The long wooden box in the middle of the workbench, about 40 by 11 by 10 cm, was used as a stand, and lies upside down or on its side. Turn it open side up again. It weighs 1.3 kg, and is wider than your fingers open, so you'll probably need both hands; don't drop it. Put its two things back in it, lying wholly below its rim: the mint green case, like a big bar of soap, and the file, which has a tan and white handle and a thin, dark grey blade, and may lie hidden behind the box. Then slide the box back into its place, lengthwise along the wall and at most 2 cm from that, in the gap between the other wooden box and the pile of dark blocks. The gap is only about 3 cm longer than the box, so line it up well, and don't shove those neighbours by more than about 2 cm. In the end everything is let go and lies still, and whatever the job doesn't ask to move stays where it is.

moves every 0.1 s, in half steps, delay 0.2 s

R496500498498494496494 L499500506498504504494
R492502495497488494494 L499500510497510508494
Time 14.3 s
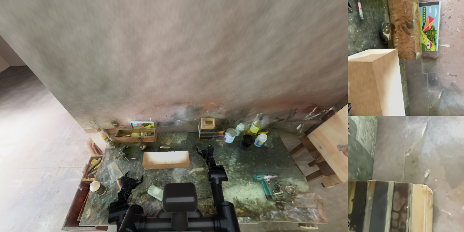C548 R556776409483524596599501517107e570779275 L419782353526527593596500473107e428767221

R483502490494476483478 L498498524494522516478e407484525
R475502486490466477481e593470519 L495500534490530521481e383478543
R472500481489456469464e612456531 L494500544487540529464
R472502477487450465474 L495498550487544533474
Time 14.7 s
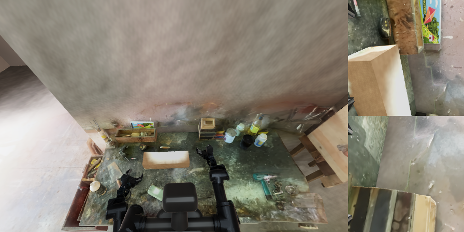C548 R553778407473529592596496529093e577777276 L419782356534533588593505463092e418765225

R470502477485450464460 L495496554487546535460
R470502479486448462472 L497498554487546533472
R470502481488448463461 L495498554487546533461
R474502481488450463474 L495500552487546533474
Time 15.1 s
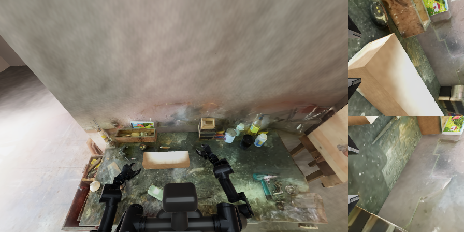C548 R546779402452547574576481562050e596767284 L418782365550550571574519435049e395758241

R472502481487448465475 L493498554487546535476
R472498481487448465486 L493500554487546535487
R473498483487450465492 L493496556487546535493
R471498483487450465500 L493496556487546533500
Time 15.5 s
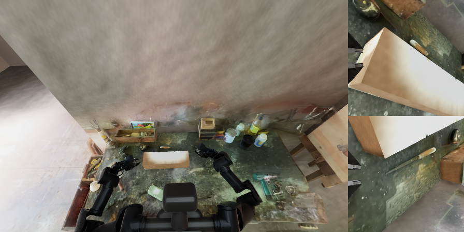C548 R539781396442567547542474587012e606754296 L417782374556569547543524413011e380745263

R473498487489456469500 L493492552491540527500
R477496490491460473500 L497490548492532523500
R482496494494472481500 L501494534494520516500
R488496499497484488500 L504492524499514508500
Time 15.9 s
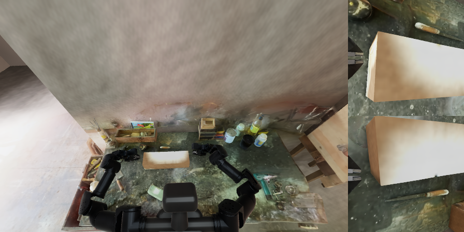C548 R534782391448583521505479598004e606743308 L415783383549584523509521403005e380740284

R494498499498492496500 L501498508500506504500
hold
hold
hold
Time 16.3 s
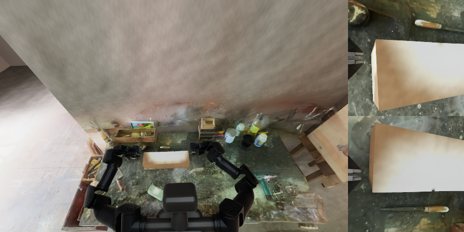C548 R532782391452587513493481598004e604740313 L415782386546587518500520402005e383740291

hold
hold
hold
hold
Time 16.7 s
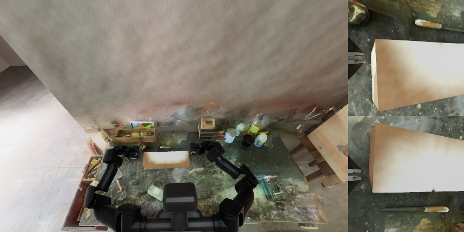C548 R532782391452587513493481598004e604740313 L416782386546587518500520402005e383740291

R500516500 L500518502
R500534500 L500534502
R494556497 L506556499
R490568497 L510566499
R484564494500502498500 L516562498
R480554494 L520552498
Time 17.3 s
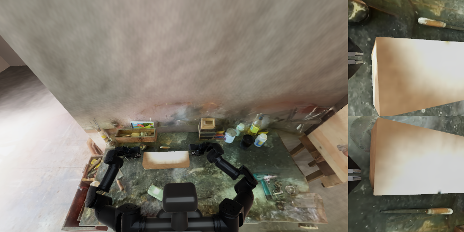C548 R531788391452587514493480598004e603742312 L416789387546587519500521402005e385742291

R484530494 L514530497
R494514497 L504514496
L498504498
hold
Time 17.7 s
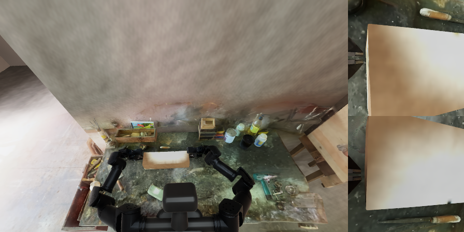C548 R529797391453587514493481598004e600746312 L419797387546587518500520402005e387745292

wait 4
R498500500 L502500500
R492500499 L506500501
R488500499 L512500501
R484498498 L518498500
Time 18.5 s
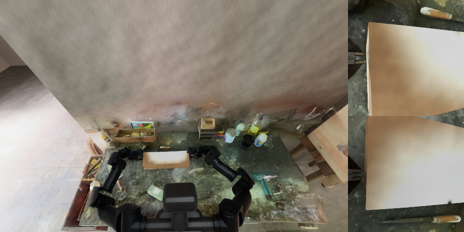C548 R528797391453587514493480598004e600746312 L419797387546587518500520402005e387745292

R484498500 L518500500
R482496500 L520500500
R478496500 L524500500
R474496497 L526500499
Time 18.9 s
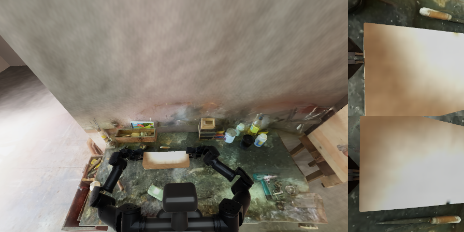C548 R527797391454587514494481598004e599746313 L420797387545587518501520402004e387745292

R473482487508496505500 L527486491508506497500
R474468479518496506500 L528474483516506498500
R475460467522494506500 L529466473520506496500
R475458463522494506500 L529464467523506494500
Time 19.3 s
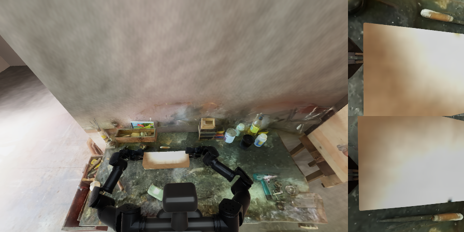C548 R527797391455587519496477597004e600747312 L420796387543588522502523403004e386745289

R474458457522494506500 L528464461523506494500
R475460451524494506500 L527466454520506496500
R473464445524492506500 L529470447520506496500
R476468439522492506500 L528474440520506496500
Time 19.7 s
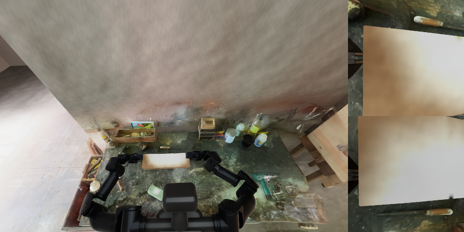C548 R527792385455584532497463593004e606747305 L420791382543583535502538408004e380741278

R476474435520494506500 L528480434520506496500
R478482432520494506500 L529486432518508496500
R481490430520492504500 L529494430518508496500
R481496428520492504500 L529502430518508496500
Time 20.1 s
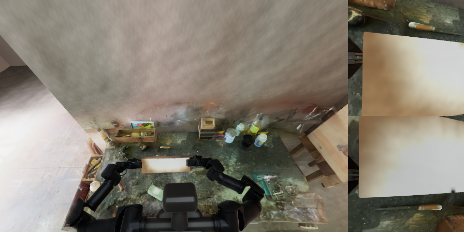C548 R527787377455577545497448586004e613747296 L421787373542577549503552415004e374732265

R481506430518494506500 L529508432517506496500
R478512436516494506500 L526512438515504493500
R479512450508494505500 L525508454509506495500
R480514456506494505500 L526510462509506495500
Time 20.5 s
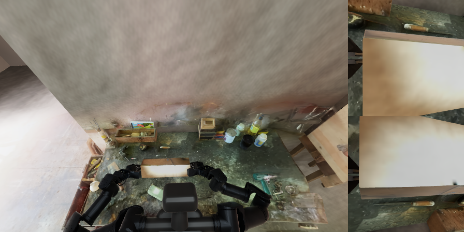C548 R528786367454568557497435576004e618745287 L421787363542569559502564424004e375733250

R482510462508494505500 L529504469512508497500e518514460
R483506470510496503500 L533500467511508495500
R475504471508494505500 L526496478511506495500
R473506469506494505500 L528500479511506495500
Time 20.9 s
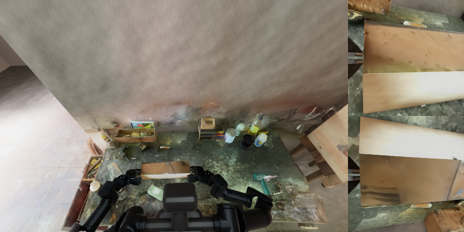C548 R528789362454564562498430571004e620745281 L421790357542565564502569428004e379737241

R473508465506494505500 L528502479510506497500
R474512461504494504500 L528504477508506497500
R476516459503492506500 L527506474509508495500
R475514463497492506500 L526502478505508494500
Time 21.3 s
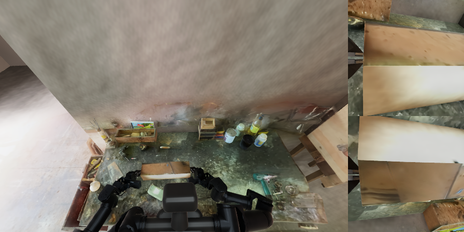C548 R527789361455558568498423564003e620745279 L421791356541559569503575434004e381738236

R475512467494492503500 L526502482498508496500
R475510471494492503505 L525500488498508498500
R476508474493492505505 L525498488498506498500
R476508474491492505505 L525498488498506498500
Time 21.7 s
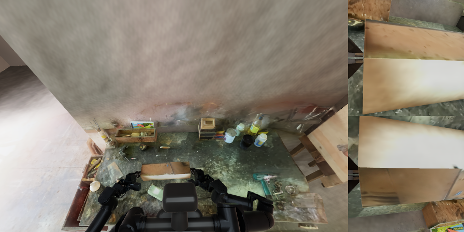C548 R528790360454555570498421562002e621745278 L421792354541557571503577437003e382739234

R476508474492492503505 L525498488498506496500
R476506476494494503505 L525498488498508496500
R476506476494494503505 L525498488498508496500
R476506478493494505505 L525498490498508496500
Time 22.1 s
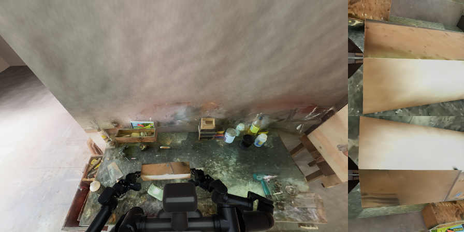C548 R528790359454556569498422562002e621745277 L421792354541557571503577437003e383739234

R476506478493494505505 L525498490498506496500
R476504478493492505505 L525498490498506498500
R476504478494492503505 L525498490498506498500
R476504478496494504505 L525498490498508496500
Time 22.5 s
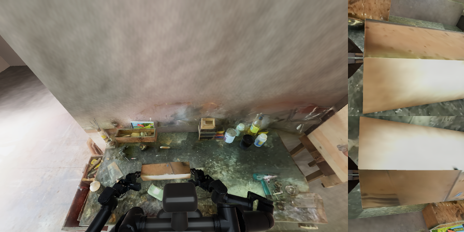C548 R528790359454556569499422562002e621745277 L421792354541557571503577436003e382739234

R476504478496494504505 L525498490498508496500
R476504478493494505500 L525498490498506496500
R476504478493494505500 L525496490500506498500
R476504478493494505500 L525496490500506498500
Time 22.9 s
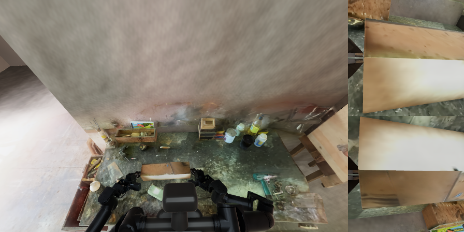C548 R528791359454556569498422562002e621745277 L421792354542557571503577436003e382739234

R476504478495492506500 L525496490498506496500
R476504478495492506505 L525496490498506496500
R476504478494492503500 L525496490498506496500
R476504478494494503500 L525496490498508496500
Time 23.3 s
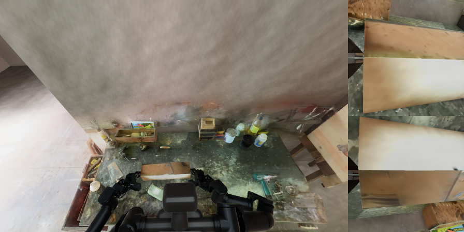C548 R528791359454556569499422562002e621745277 L421792354541557571503577436003e383739234

R476504478494494503500 L525496490498508496500
R476504478495494506500 L525496490500508496500
R476504480495494506500 L525496490500506496500
R476504480494494503500 L525496490500506498500
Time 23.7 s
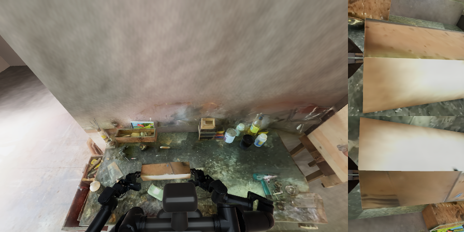C548 R528791359454556569498422562002e621745277 L421792354542557571503577436003e382739234

R476504480494492503500 L525496490498506498500
R476502480495492506500 L525496490498506496500
R476502480495494506500 L525496490498508496500
R476502480496494504500 L525496492498508496500
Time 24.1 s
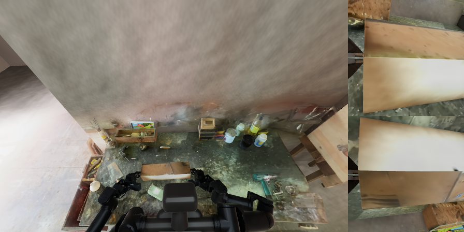C548 R528791359454556569498422562002e621745277 L421792354541557571503577436003e383739234

R476502480496494504500 L525496492500508496500
R476504478493494505500 L525496490500506496500
R476504480493494505500 L525496490500506498500
R476502480495494506500 L525496492498506498500
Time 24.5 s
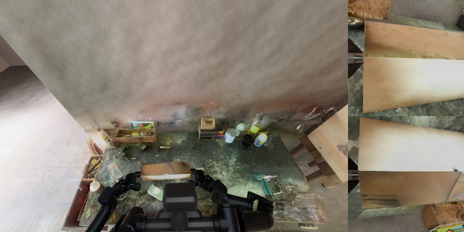C548 R528791359454556569498422562002e621745277 L421792354542557571503577436003e382739234

R476502480495492506500 L525496492498506496500
R476502480495492506500 L525496492498506496500
R476502480494494503500 L525496492500508496500
R476502480494494503500 L525496492500508496500
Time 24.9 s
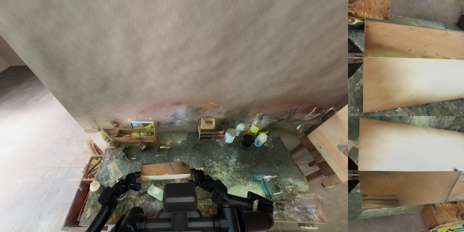C548 R528791359454556569499422562002e621745277 L421792354541557571503577436003e383739234

R476502480495494506500 L525496492500506496500
R476502480495492506500 L525496492498506496500
R476502480496492504500 L525496492498506496500
R476502480496494504500 L525496492498506498500
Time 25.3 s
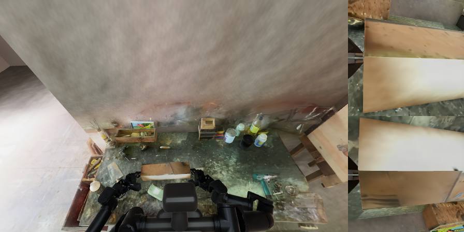C548 R528791359454556569499422563002e621745277 L421792354542557571503577436003e382739234

R476502480496494504500 L525496492500506498500
R476502480495494506500 L525496492500506496500
R476502480495492506500 L525496492500506496500
R476502480495492506500 L525496492500506496500
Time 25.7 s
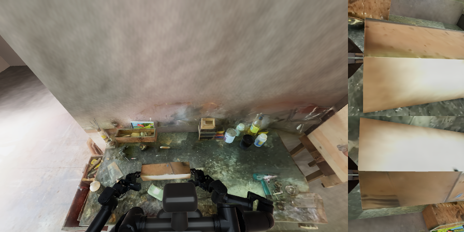C548 R528791359455556569498422562002e621745277 L421792354541557571503577436003e382739234

R476502480496494504500 L525496492500506496500
R476502480494494503500 L525496492500506496500
R476502480493494505500 L525496492500506496500
R476502480495494506500 L525496492500506496500
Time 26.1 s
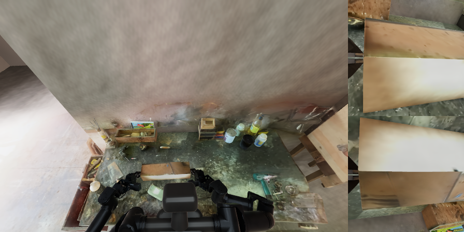C548 R528791359454556569498422562002e621745277 L421792354541557571503577436003e383739234

R476502480495494506500 L525496492500506496500
R476502480496492504500 L525496492500506496500
R488502483492492503500 L515496491494506495500
R497504488487490505500 L503498492490506497500
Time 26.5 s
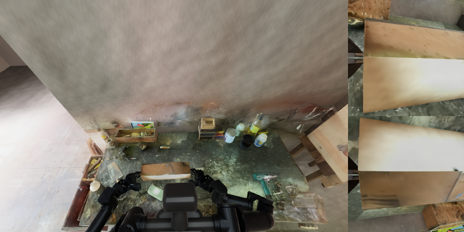C548 R528791359454556569499422563002e621745277 L421792354541557571503577436003e382738234

R514506501474490501500 L488500501476506498500
R529508517462492498500 L473504511464504499500
R528498541454498496500 L473500532454502502500
R519498552446500493500 L480500542445502503500
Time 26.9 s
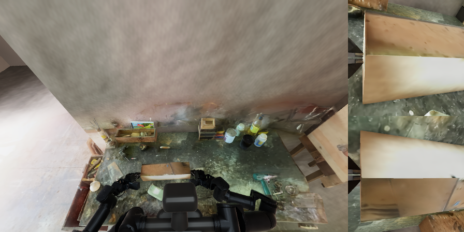C548 R528794356449566556496433574003e622742279 L420794352545566561503567426003e380736239

R497492554448500497500 L500502540448504501500
R485490551454500498500 L499506532458502502500
R487488535476500500500 L500504522469504505500
R488490523488500501500 L496500518478502504500e517564528
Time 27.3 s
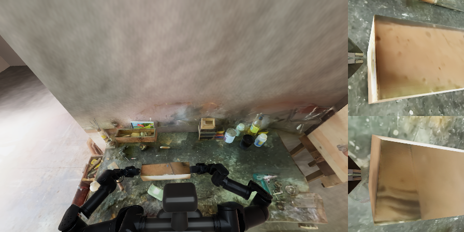C548 R531797362452584524492468594004e617744290 L419795358547582533503536407003e372726260

R493498511484498500500 L508494525482500498500e526586521
R493498509490500499500 L514490523492498495500
R497496508 L505492513
L502496504
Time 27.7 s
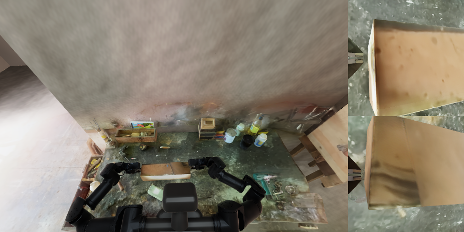C548 R529796366452587513492481598004e612746298 L419796360546587518501519402003e373730269

hold
hold
hold
hold
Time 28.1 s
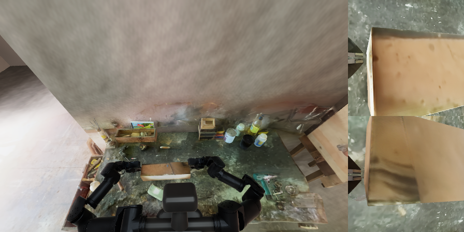C548 R529796367453587513492481598004e612746299 L419796361546587518501519402003e373731270

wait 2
R498500498 L502500498
R494500495 L508500497
R488500497 L512500497
R484500498 L516502498
R482498500 L516502500
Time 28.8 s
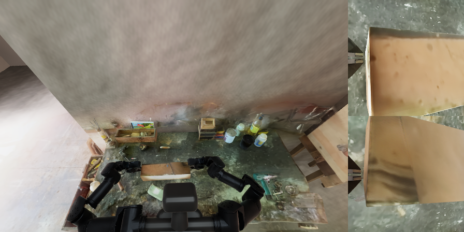C548 R528796366453587513492481598004e611746299 L420795361546587518501519402003e374731270

R482498498 L518498502
R480498498 L520498500
R478498496 L522496498
R487496511 L533494513502504496500
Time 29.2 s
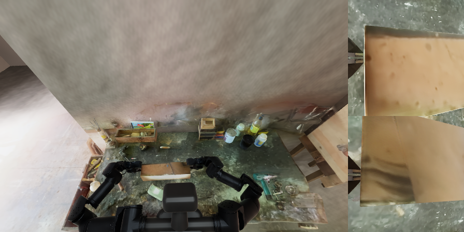C548 R527796367454588514493481598004e610747300 L421796361544588518502519402003e374732270

R498494524500496504500 L545494530502506496500
R510492539 L560492548501506492500
R515490548 L565490557501506492500
R527492557502500504500 L583488580501506492500e559574580
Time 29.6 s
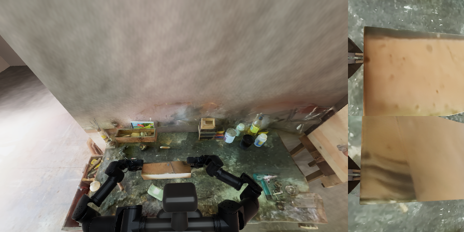C548 R529796370454588513493482598004e609746301 L422797364543589518502519402003e377737274

R532496563 L594484587505506488500
R499492536 L562484548505508492500
R495488536502498504500 L556486548505508494500
R502488542501496506500 L561490554503508494500
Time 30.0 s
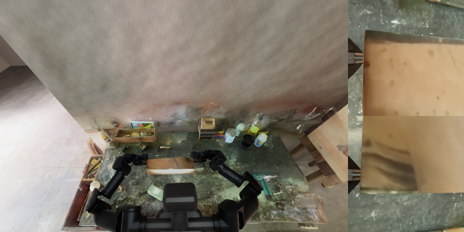C548 R537797381455588514495482598003e609745304 L430797377543588517502518402003e385746285

R504488539503496506500 L560488548503508492500
R502488540501496506500 L560488546503508492500
R504488547501494506500 L561490556503506494500
R498488540504496504500 L558488546503506494500
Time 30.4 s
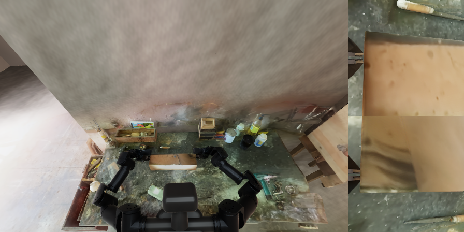C548 R543797389455588515496482598003e607743307 L436797387544588517501518402004e391749294

R498488538502496504500 L558488542503508494500
R500490542501494506500 L561490550503508494500
R504490547501496506500 L565488553503508494500
R498490540501496506500 L560488546501508494500
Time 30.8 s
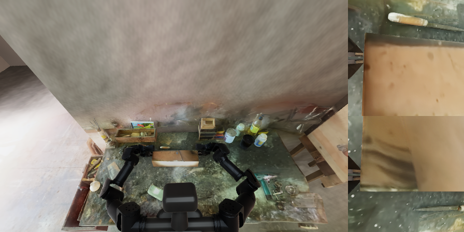C548 R548797398455588515496482598003e605742310 L442797396544588517501519402004e398749303

R481478514512496505500 L544478518511508495500
R471468491520496506500 L535468493520506496500
R467464471524494506500 L529464473523506494500
R467466463524492506500 L527464466523506494500
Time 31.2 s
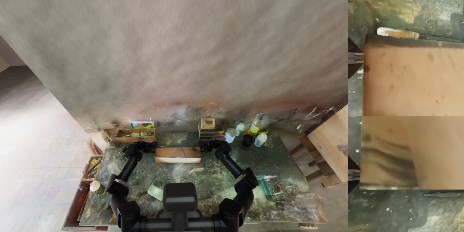C548 R553795404456588519498478597003e604741312 L446796403544588520500522403004e403749308

R468468455522492506500 L528464459523506494500
R471472449520492506500 L527466452523506494500
R472478441520494506500 L525472446523506494500
R472484435520494506500 L526476442523506494500
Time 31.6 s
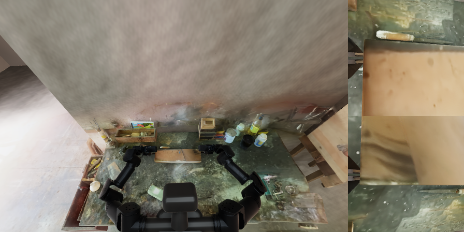C548 R553789399456583534498462592003e613740302 L446790398543584533500537407004e395750298

R471492429518492506500 L526484436521506494500
R473500425518492506500 L524490434521506494500
R473512423516494506500 L527500432518508496500
R473520421514494505500 L527508428518508496500e481502424
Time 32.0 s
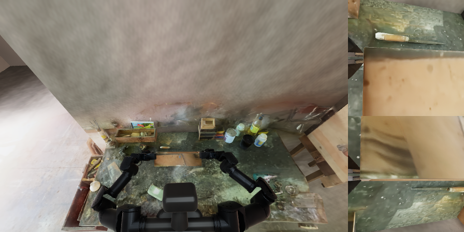C548 R553785391456576548499446584004e621737292 L446786389543577547501552415004e388751285

R471530423512492505500 L527516430517506496500e485502424
R477532427510492503500 L524522434513506495500
R467528428516492506500e518480458 L533520433519506494500e485496430
R461538422514492505500e514486459 L533534433506508497500e495502443
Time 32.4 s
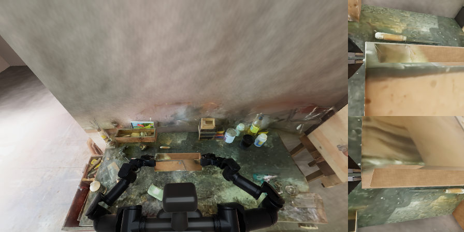C548 R554785384456570556499438578005e625733284 L446786382543570557501563422004e384750275

R462552416506492503500 L533522445515506495500e499506446
R477558429498496500500e506498475 L528536442504504496500
R480560432492494501500 L521516470504504496500
R478562440484494502506e501506488 L524508478502504496500
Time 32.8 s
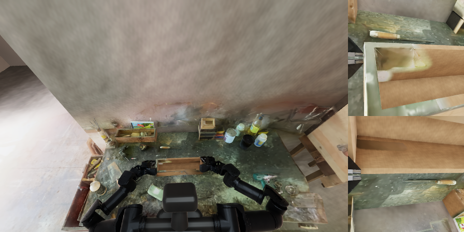C548 R550783380455559567500425566002e628730279 L449790374544563564501571429004e382749266

R480562442486494503505 L524506478504504498500
R482564440488496503506 L524508476506506497500
R480566436490494503506 L527512472507506495500
R480570434488494503506 L525514470506506497500
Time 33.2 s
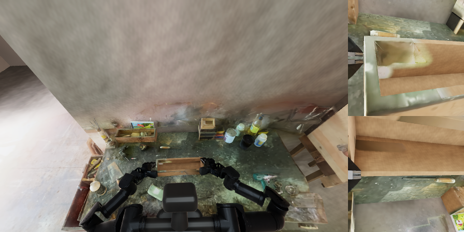C548 R550783379455554571500420561000e628729277 L449791373543560567501574433005e382749262

R478576432482494502506e499508486 L525512472502506496500
R476570439480494502506 L524508480498506496500
R472580435476494502506e499508490 L521504486496506498500
R470580437476496502506e499508490 L517502490
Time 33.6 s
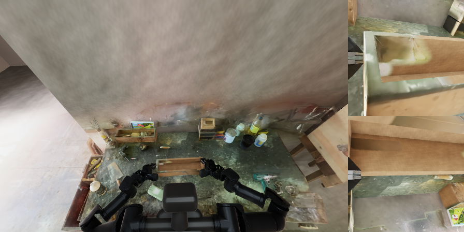C548 R549782378454550574500417556000e629729276 L451792371544556570501578437005e382749260

R475570443476496502506 L515500491
R500500500500500500505 L500500500500500500500
R500500500500500500505
R495516493494500499500
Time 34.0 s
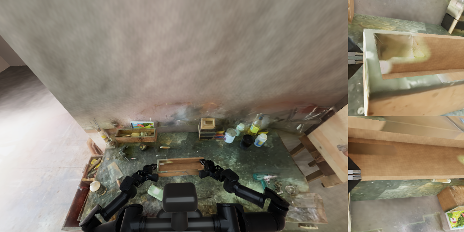C548 R549782377454550573499417556002e629729276 L452793370545557569500577436005e383749260

R496506500
R500498504
hold
hold
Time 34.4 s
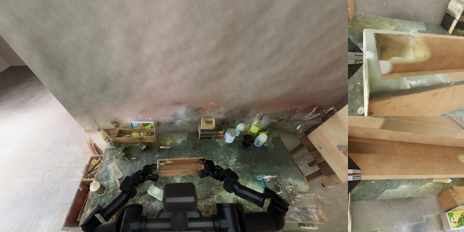C548 R548783376454551573499418557003e629729276 L452793370545557569500577436005e383749260

hold
R500490500 L494498499
R498482500500498500500 L488496499
R485468490503488494507 L476486500
R472458481505480488507 L466476503498498502500
R449460467510466479517 L470456503494498503506
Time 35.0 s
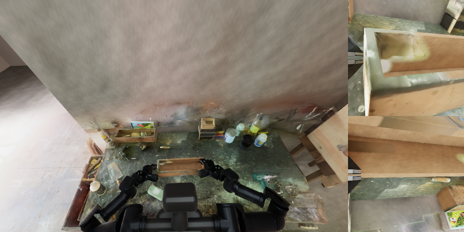C548 R548782376453552572498418557004e629729276 L451793369545557568500576435005e382748260

R432466455515456473514 L476440502489498505506
R421476444513450471524 L491432513487498507511
R415480442513448469517 L501434526485498507508
R413480441515446469525 L520448546485498505512
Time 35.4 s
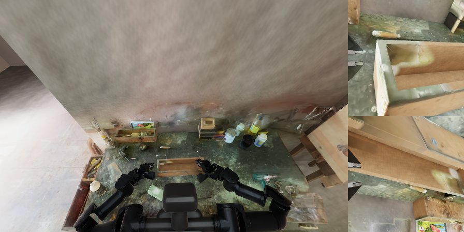C548 R537775368445556562470417547023e629726278 L446786369543564564499571429010e379743262

R411480441517446469517 L531466557485498505508
R411482443517446469526 L537478572485498505512
R409484443515446469518 L541484578485498505509
R409486445517446469526 L542488580483498504513
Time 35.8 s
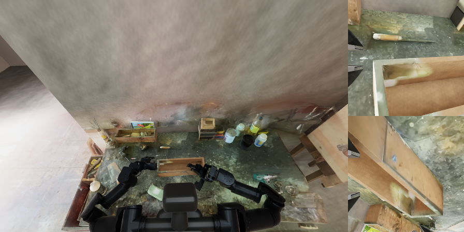C548 R520773355439565545437426521051e625732284 L449779377539574555498560420023e383747276

R409486447517444469517 L540490580483498504509
R409492445517444469523 L538492580483496504512
R409496445517444471515 L539496576483496506508
R411508445515444469514 L537508572483498506508
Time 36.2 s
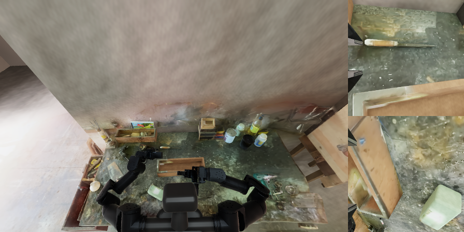C548 R504773343442576529419443486079e614741299 L457778391535582545497549413037e394750296

R413518445515444467507 L536518568481498506505
R413528445517444469500e375506584 L530536561481498506500
R415536444515444469500e368498574 L529544557481498506500
R417540444513444467500 L525554553479496506500
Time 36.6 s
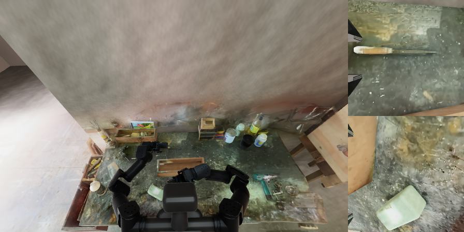C548 R487777332453587516421466449095e593745317 L464782405531589534497537407046e408748313

R419540444515444467500 L527554553481496506500
R428534453515450471500 L524548544483498506500
R438530458513456473500 L520540540485498505500
R458520474510472481500 L513524529490498503500
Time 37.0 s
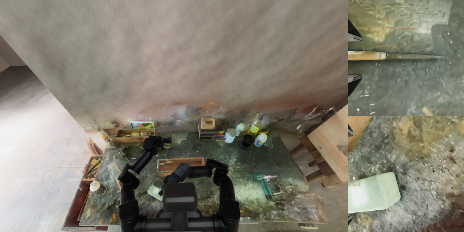C548 R472785321468594510441489420096e567742329 L469792415527594522497524403047e422744324

R474512481505482488500e445466513 L508514517494498503500
R489506493503492494500e477476508 L503506508
hold
hold
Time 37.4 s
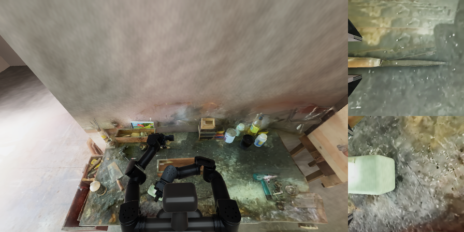C548 R464789315478597510456499410096e551737333 L471797420525596516497517402047e433739329

hold
hold
R502514498 L502512500
R502528498 L502526500
R505550494 L502546498500500500495
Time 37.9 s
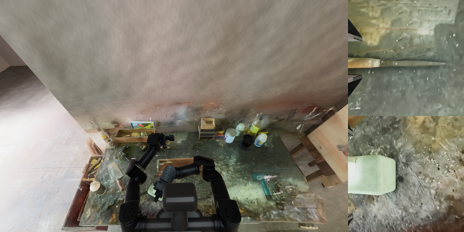C548 R464789316478597511456501410096e550736333 L471798420524596516497518402047e434739329

R505562492 L502562496498500500495
R505552490496500500493 L501552494496500500490
R505534492496500500493 L499536494498498500492
R502516496498500500460 L498516496500498500460
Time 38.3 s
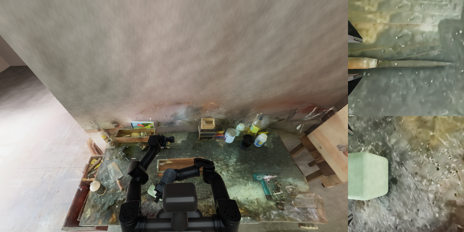C548 R464798316478597512456501410095e551740331 L472806421525595517497518402042e437740329

R502508496498500500460 L500510496498500500463
R500502498498500500469 L500504498498500500476
R502502498500500500488 L500502498500500500486
R502502498500500500488 L500502498500500500486
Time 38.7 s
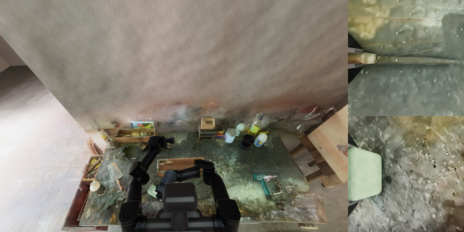C548 R465801315478597511456500410063e551742330 L472809420525595517498518402015e438740329

R500502498500500500488 L498504498500500500486
R504492502 L498498498
R510482505 L498494498
R524456518 L498488498
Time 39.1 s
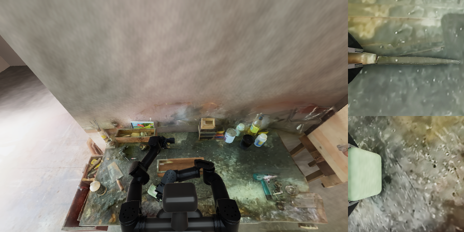C548 R465801315478597510456500410063e552741330 L472809420525595517498518402015e438740329

R535434532 L500482498e482490502
R551414551 L500476496e476490502
R564404560 L496468496
R570398569 L503464490
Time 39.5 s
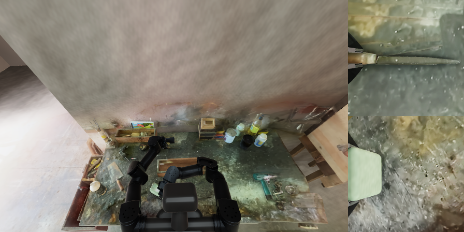C548 R471793317479597509457499410063e557737333 L472807419525595516498517401015e435740329

R572400567 L504464484
R577414572504496498490e569416511 L503462472
R583428574502490496490e562420504 L502456462
R593450581503484492490 L505454452500500500490
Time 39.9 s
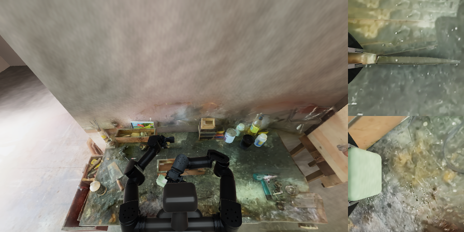C548 R485775328479597508458498409063e570724336 L472800416524596516498517402015e429740328

R596468584501480490490 L505452446
R602482584499476486490 L508450436
R603488582499474486490 L507450428500500498490
R618486592502468480490e557368475 L508444414
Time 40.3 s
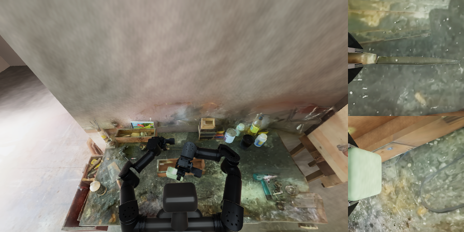C548 R504768342484599504471499404063e579712336 L472792406523596515498516401015e420742324

R644484606500462476490e570364461 L507438406500500500490
R660478616499458474490e575356447 L510448394494500501490
R675470625497454472490e574352437 L511462385488498503490e460468496
R668462613495452471490e566364438 L512482397485496505490e471460505
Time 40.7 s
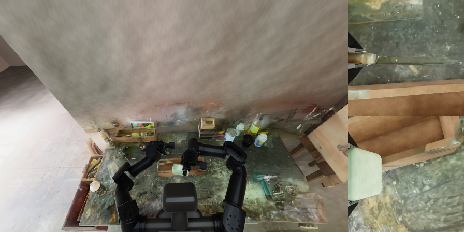C548 R515771351489599503481501402063e585700335 L473781388523596514500514401015e411742320

R662458594495452469490e556384441 L508492412485496507490
R635458563495460471490e543412452 L506502438487498505490
R604464542498472476490e530440465 L506504458490498503490
R558476524501490486490e516468479 L504504476494500503490e497480508
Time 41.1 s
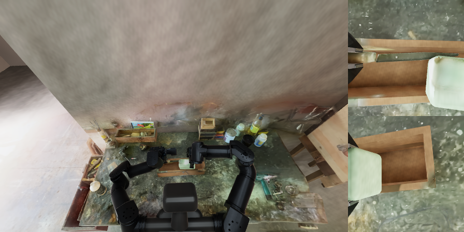C548 R529770364495600500497500400063e591687330 L475778370520598505504504400016e407737320

R512490503 L503498494500502502487e497482508
R498496500 L500492502502502500487
R498496500 L500496500500500500487
R498496500
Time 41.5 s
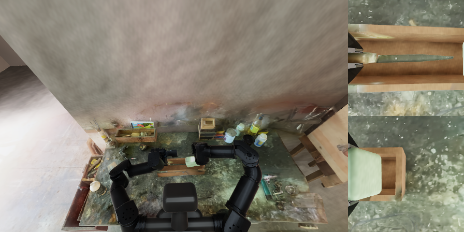C548 R540767368504600500504499400063e594681326 L476779365519598501504500400015e407734321

hold
hold
hold
R498512500 L504510500
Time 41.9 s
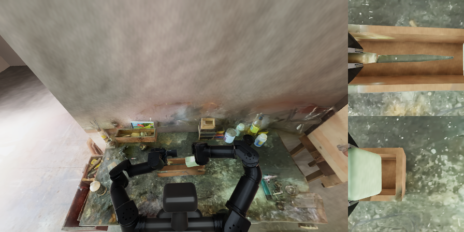C548 R539767368504600500504500400063e594681326 L475779365519598501505500400015e407735321

R498526498 L508522501
R500558498 L508554499
R500580498 L506578499
R501588494 L502588496e504542478
R501586494 L500584500e502540476
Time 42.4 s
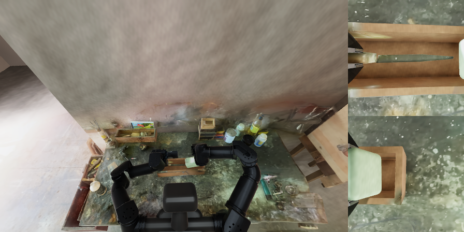C548 R539773369503600501505501400063e594685327 L477785366518598501504500400015e408738320

R500570496 L498566500
R500556496 L500556498
R500538498 L500534504
R502526498 L500524502
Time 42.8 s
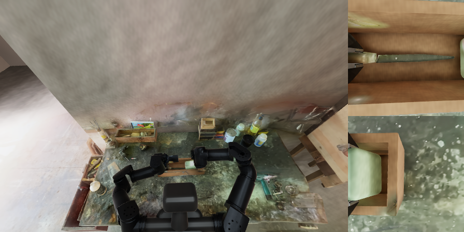C548 R539788368503600500504500400063e593693330 L477800365518598500504500400015e409745316

R502514500500500500514 L500510504502498498516
R502506500500500500507 L500502504502498498517
L500498504500500498515
R502504498 L500498504500500500505
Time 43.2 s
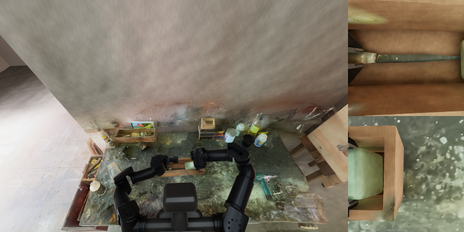C548 R539792368503600500505500400068e592695331 L477805365519598500504500400021e410748315

R502504498 L498498504
R502504498 L498498504
hold
hold
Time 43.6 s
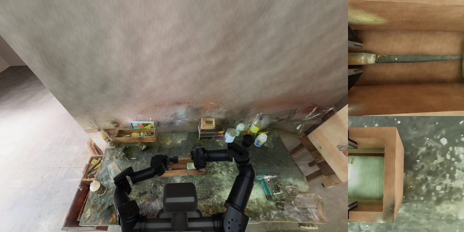C548 R539792368503600500505500400070e592695331 L477805365519598500504500400030e410748315

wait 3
R500494498 L500490502
R500486500 L500482500
R500470496 L500460500
R498456496502500500500 L500444500
R498448480508498503487 L500426502
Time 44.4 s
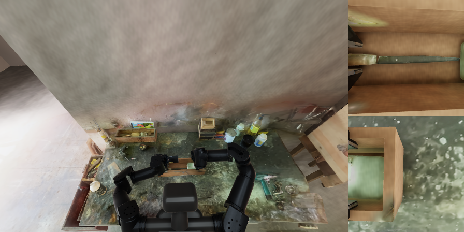C548 R539791368503600500505499400069e593695331 L477802365519598500504499400030e409746316

R497444468512496503487 L500420500
R497454449518494504470 L499426490508506501500
R496462437524492504476 L496438480514510503500
R495482423524492506464 L493466449520518506488
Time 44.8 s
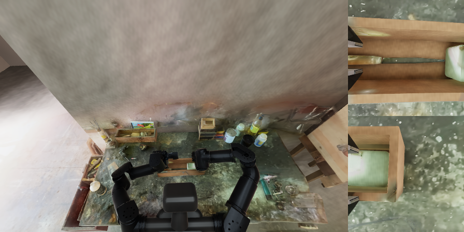C548 R540782362503600505506505400055e597692328 L477787366519598501504501400030e408739319

R495496423525490506475e530516483 L491484427525524506488
R494522439524490506477e517516490 L487512402527530507482
R497536464526492504488 L486526394531530507489
R500562484524492504494 L489556408529530509491
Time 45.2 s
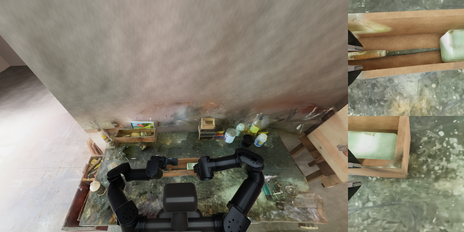C548 R539780348499597523510523403016e603695324 L476779357518597516492518402019e401735317

R500582496520492504500e502542502 L493578431525532508500
R502582500516494504500e498532504 L494590461521528508500
R506570503514494501500 L496594480517522508500
R502548502510496501500 L495574491509514507500
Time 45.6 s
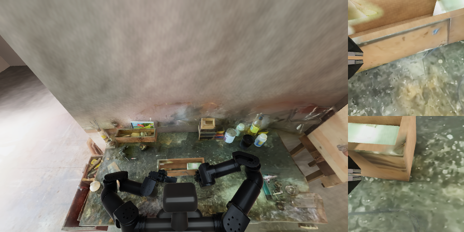C548 R539792347493592540514540410004e604702324 L475788345519591537471541414005e393737309

R502532498506498501500 L493556491504508504500e491526467
R498512502 L497528494e494518475
R500504500e496492504 L495516491
Re496488504 L498504498
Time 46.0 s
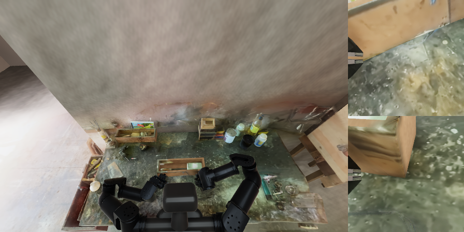C548 R539801347491589546516546413004e604707324 L475800344520588543462548421004e391741302

R499496508
R497496508
R497496506 L500502496
R497496506
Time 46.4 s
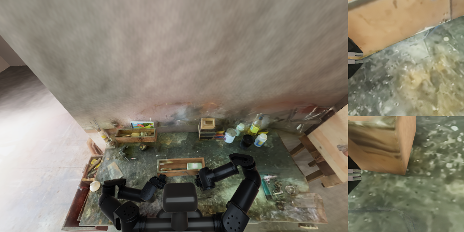C548 R539802347491589545516546413004e603707325 L474800344520588543462548421004e390742301

R498496504
hold
hold
hold
R499500506 L500500504
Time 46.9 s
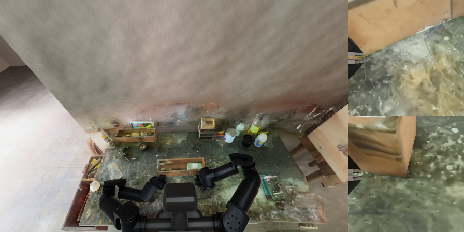C548 R539801347491588546516547413004e603706325 L474801344520588543462547420004e390742301

R499500510 L499500510
R498500518 L498500524500502500500
R500502524498502500500 L495498534
R501502532 L492496543
R501502536502502500500 L493494548504496500500
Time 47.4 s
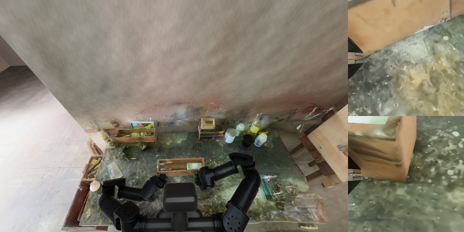C548 R538801350491588546516547413004e603706325 L475801346521589541461546420004e390741301

R499498554508502501500 L492492566508492499500
R498498566508502501500e485482511 L493492576510492497500
R494498580510502501500e479482514 L489490591512490497500
R493498590510500499500 L487492597510488497500
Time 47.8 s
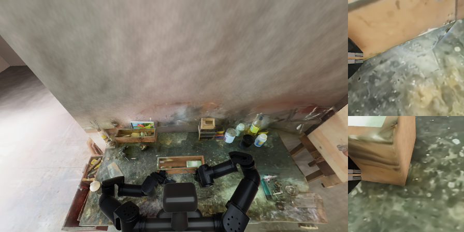C548 R538801358491588547514548413003e601704326 L474802354521588542463547420003e391741302

R493498598512502499500 L486492607510488497500
R493498598510502501500 L483490611512488497500
R491498598510502501500 L483488613512486497500e523512516
R493498598510502499500 L483490611512488497500e527514517
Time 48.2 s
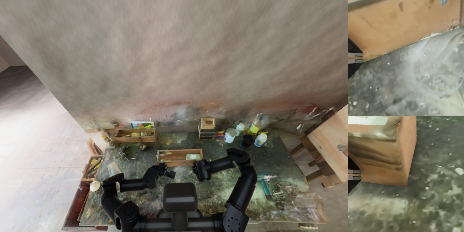C548 R536801375491585552513553416002e596702329 L472802371519585548469552420003e394742305

R493500594510502499500 L484494603510488497500
R492502588510502501500 L483494597508488497500
R496504562506502501500 L489490575508492497500
R498502542 L489488555508494499500
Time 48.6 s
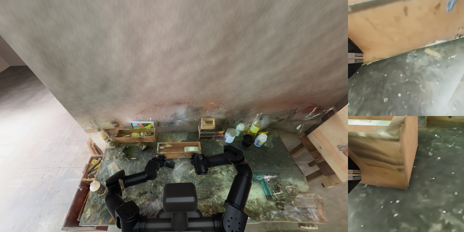C548 R533801394491581557512558420002e591702332 L470802391517582555475557422003e398744309

R500502518 L493490529
R503502508 L496490516
R504502502 L497490510
R504502502 L497490510
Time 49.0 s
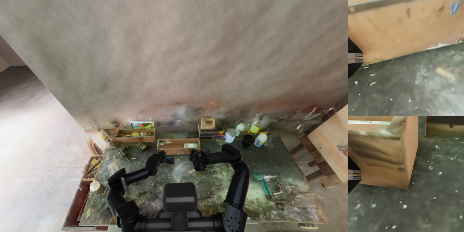C548 R532801400491580559511559420002e588703334 L469802398516580557478559423003e401744311

L497490510
L497490510
L497490510
L499494506
L500496504
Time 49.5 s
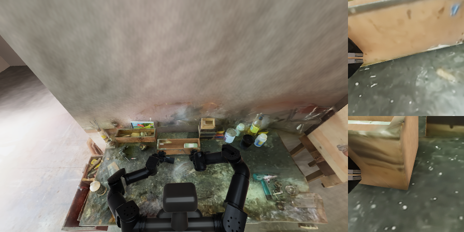C548 R532801401491580559512560421002e588703334 L468802399516580558478560423003e401744311

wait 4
R499500510502500500500 L499498512500498500500
R496500520 L498500522502496498500
R494500544506500501500 L496500544504494498500
R492498564508498501500 L494504560504492498500
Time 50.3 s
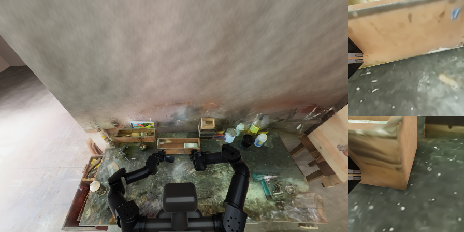C548 R533801402491580559511560421003e587703334 L468800401516579559479561423003e402744312

R492498578508498501500 L495504574504490498500
R494498584508500501500 L494504578506490499500
R496498586508500501500 L496504580506490499500
R496500582508500501500 L496504578504490498500
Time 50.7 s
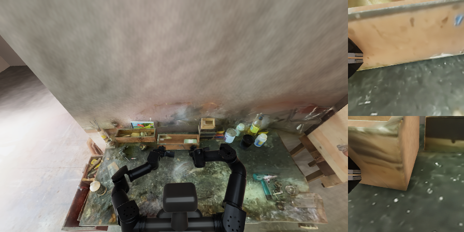C548 R532802414490578562512563423002e583706336 L467800414513576563484565425003e408744316

R497498570508500501500 L498504566502492500500
R496500558 L499504556502494500500
R496500544504500500500 L498504540
R496498538 L499504530500496500500
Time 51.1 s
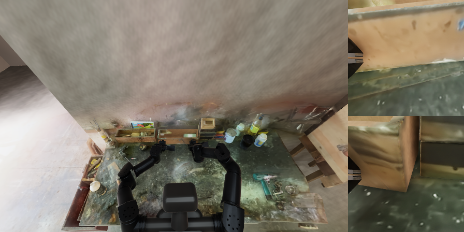C548 R532801429490575566511567426002e576710337 L467800429510574567489568427003e418743322

R496498524 L498506518
R494498516 L501506510
R493498507 L500506502
R494496503 L500506498
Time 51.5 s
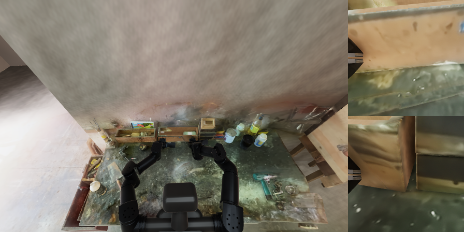C548 R532802436490574567511568427002e572713338 L467800435508573568490568428003e424742325

R494496501 L500506496
R494496501 L500506496
R494496501 L500506496
R494496501 L500506496
R494496501 L500506496
R494498501 L500504498
R496498502 L500504498
R496498502 L500504498
hold
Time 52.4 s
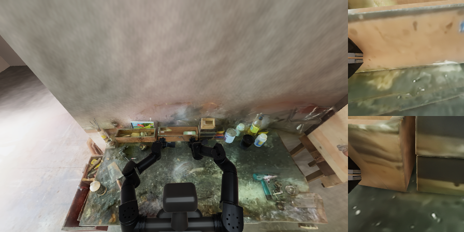C548 R532802436490574567511568427003e572713338 L467800436509573568491568427003e424742325

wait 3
R501496490500502500506 L501498488500500500506
R500492478500502500506 L500494476500500500506
R503484452500500500514 L501484452502502500514
R507476432500500500512 L500476434502502500512
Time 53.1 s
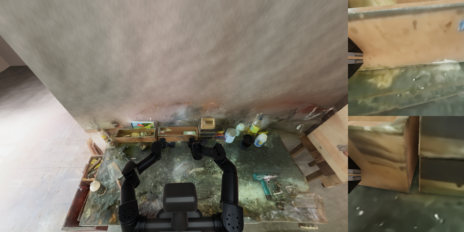C548 R531801435490573567511568428005e573712338 L467800434509573567491568427005e422742325

R507472424498500500518 L503476424500502500518
R505470426498500500512 L505476424500502500512
R505478446498500500511 L505484444500502500510
R503488464498500500505 L503490464500502500505
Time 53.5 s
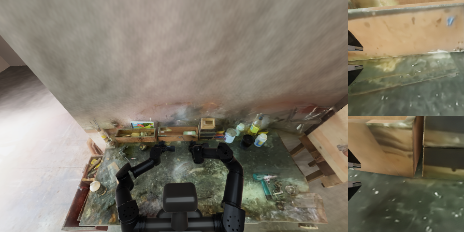C548 R531796423490573568511568428022e580706337 L467795422509573568491568428023e413744320

R506496482 L500496482
R505500492 L499500492
R506502497 L498504498
R506504497
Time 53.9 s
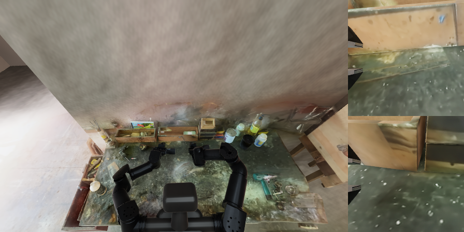C548 R531794417489573567511568428029e584702335 L467793416509573568491568428030e409744317

R506504497
R506504497
R504504496
R502502498
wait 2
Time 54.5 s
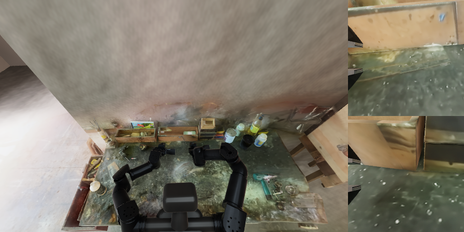C548 R531794416490573567511568428029e584702335 L467793416509573568491568428030e409744317

hold
hold
hold
hold
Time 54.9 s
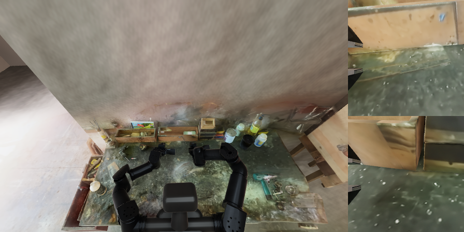C548 R531794416490573567511568427029e584702335 L467793416509573568491568428030e409744317

hold
hold
hold
hold
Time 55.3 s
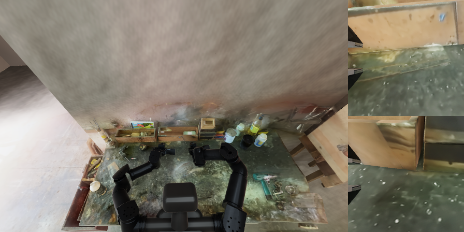C548 R531794416490573567511568427029e584702335 L467793416509573568491568428030e409744317

hold
hold
hold
hold
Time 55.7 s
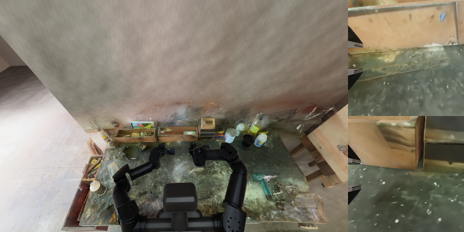C548 R531794416490573567511568427029e584702335 L467793416509573568491568428030e409744317

done
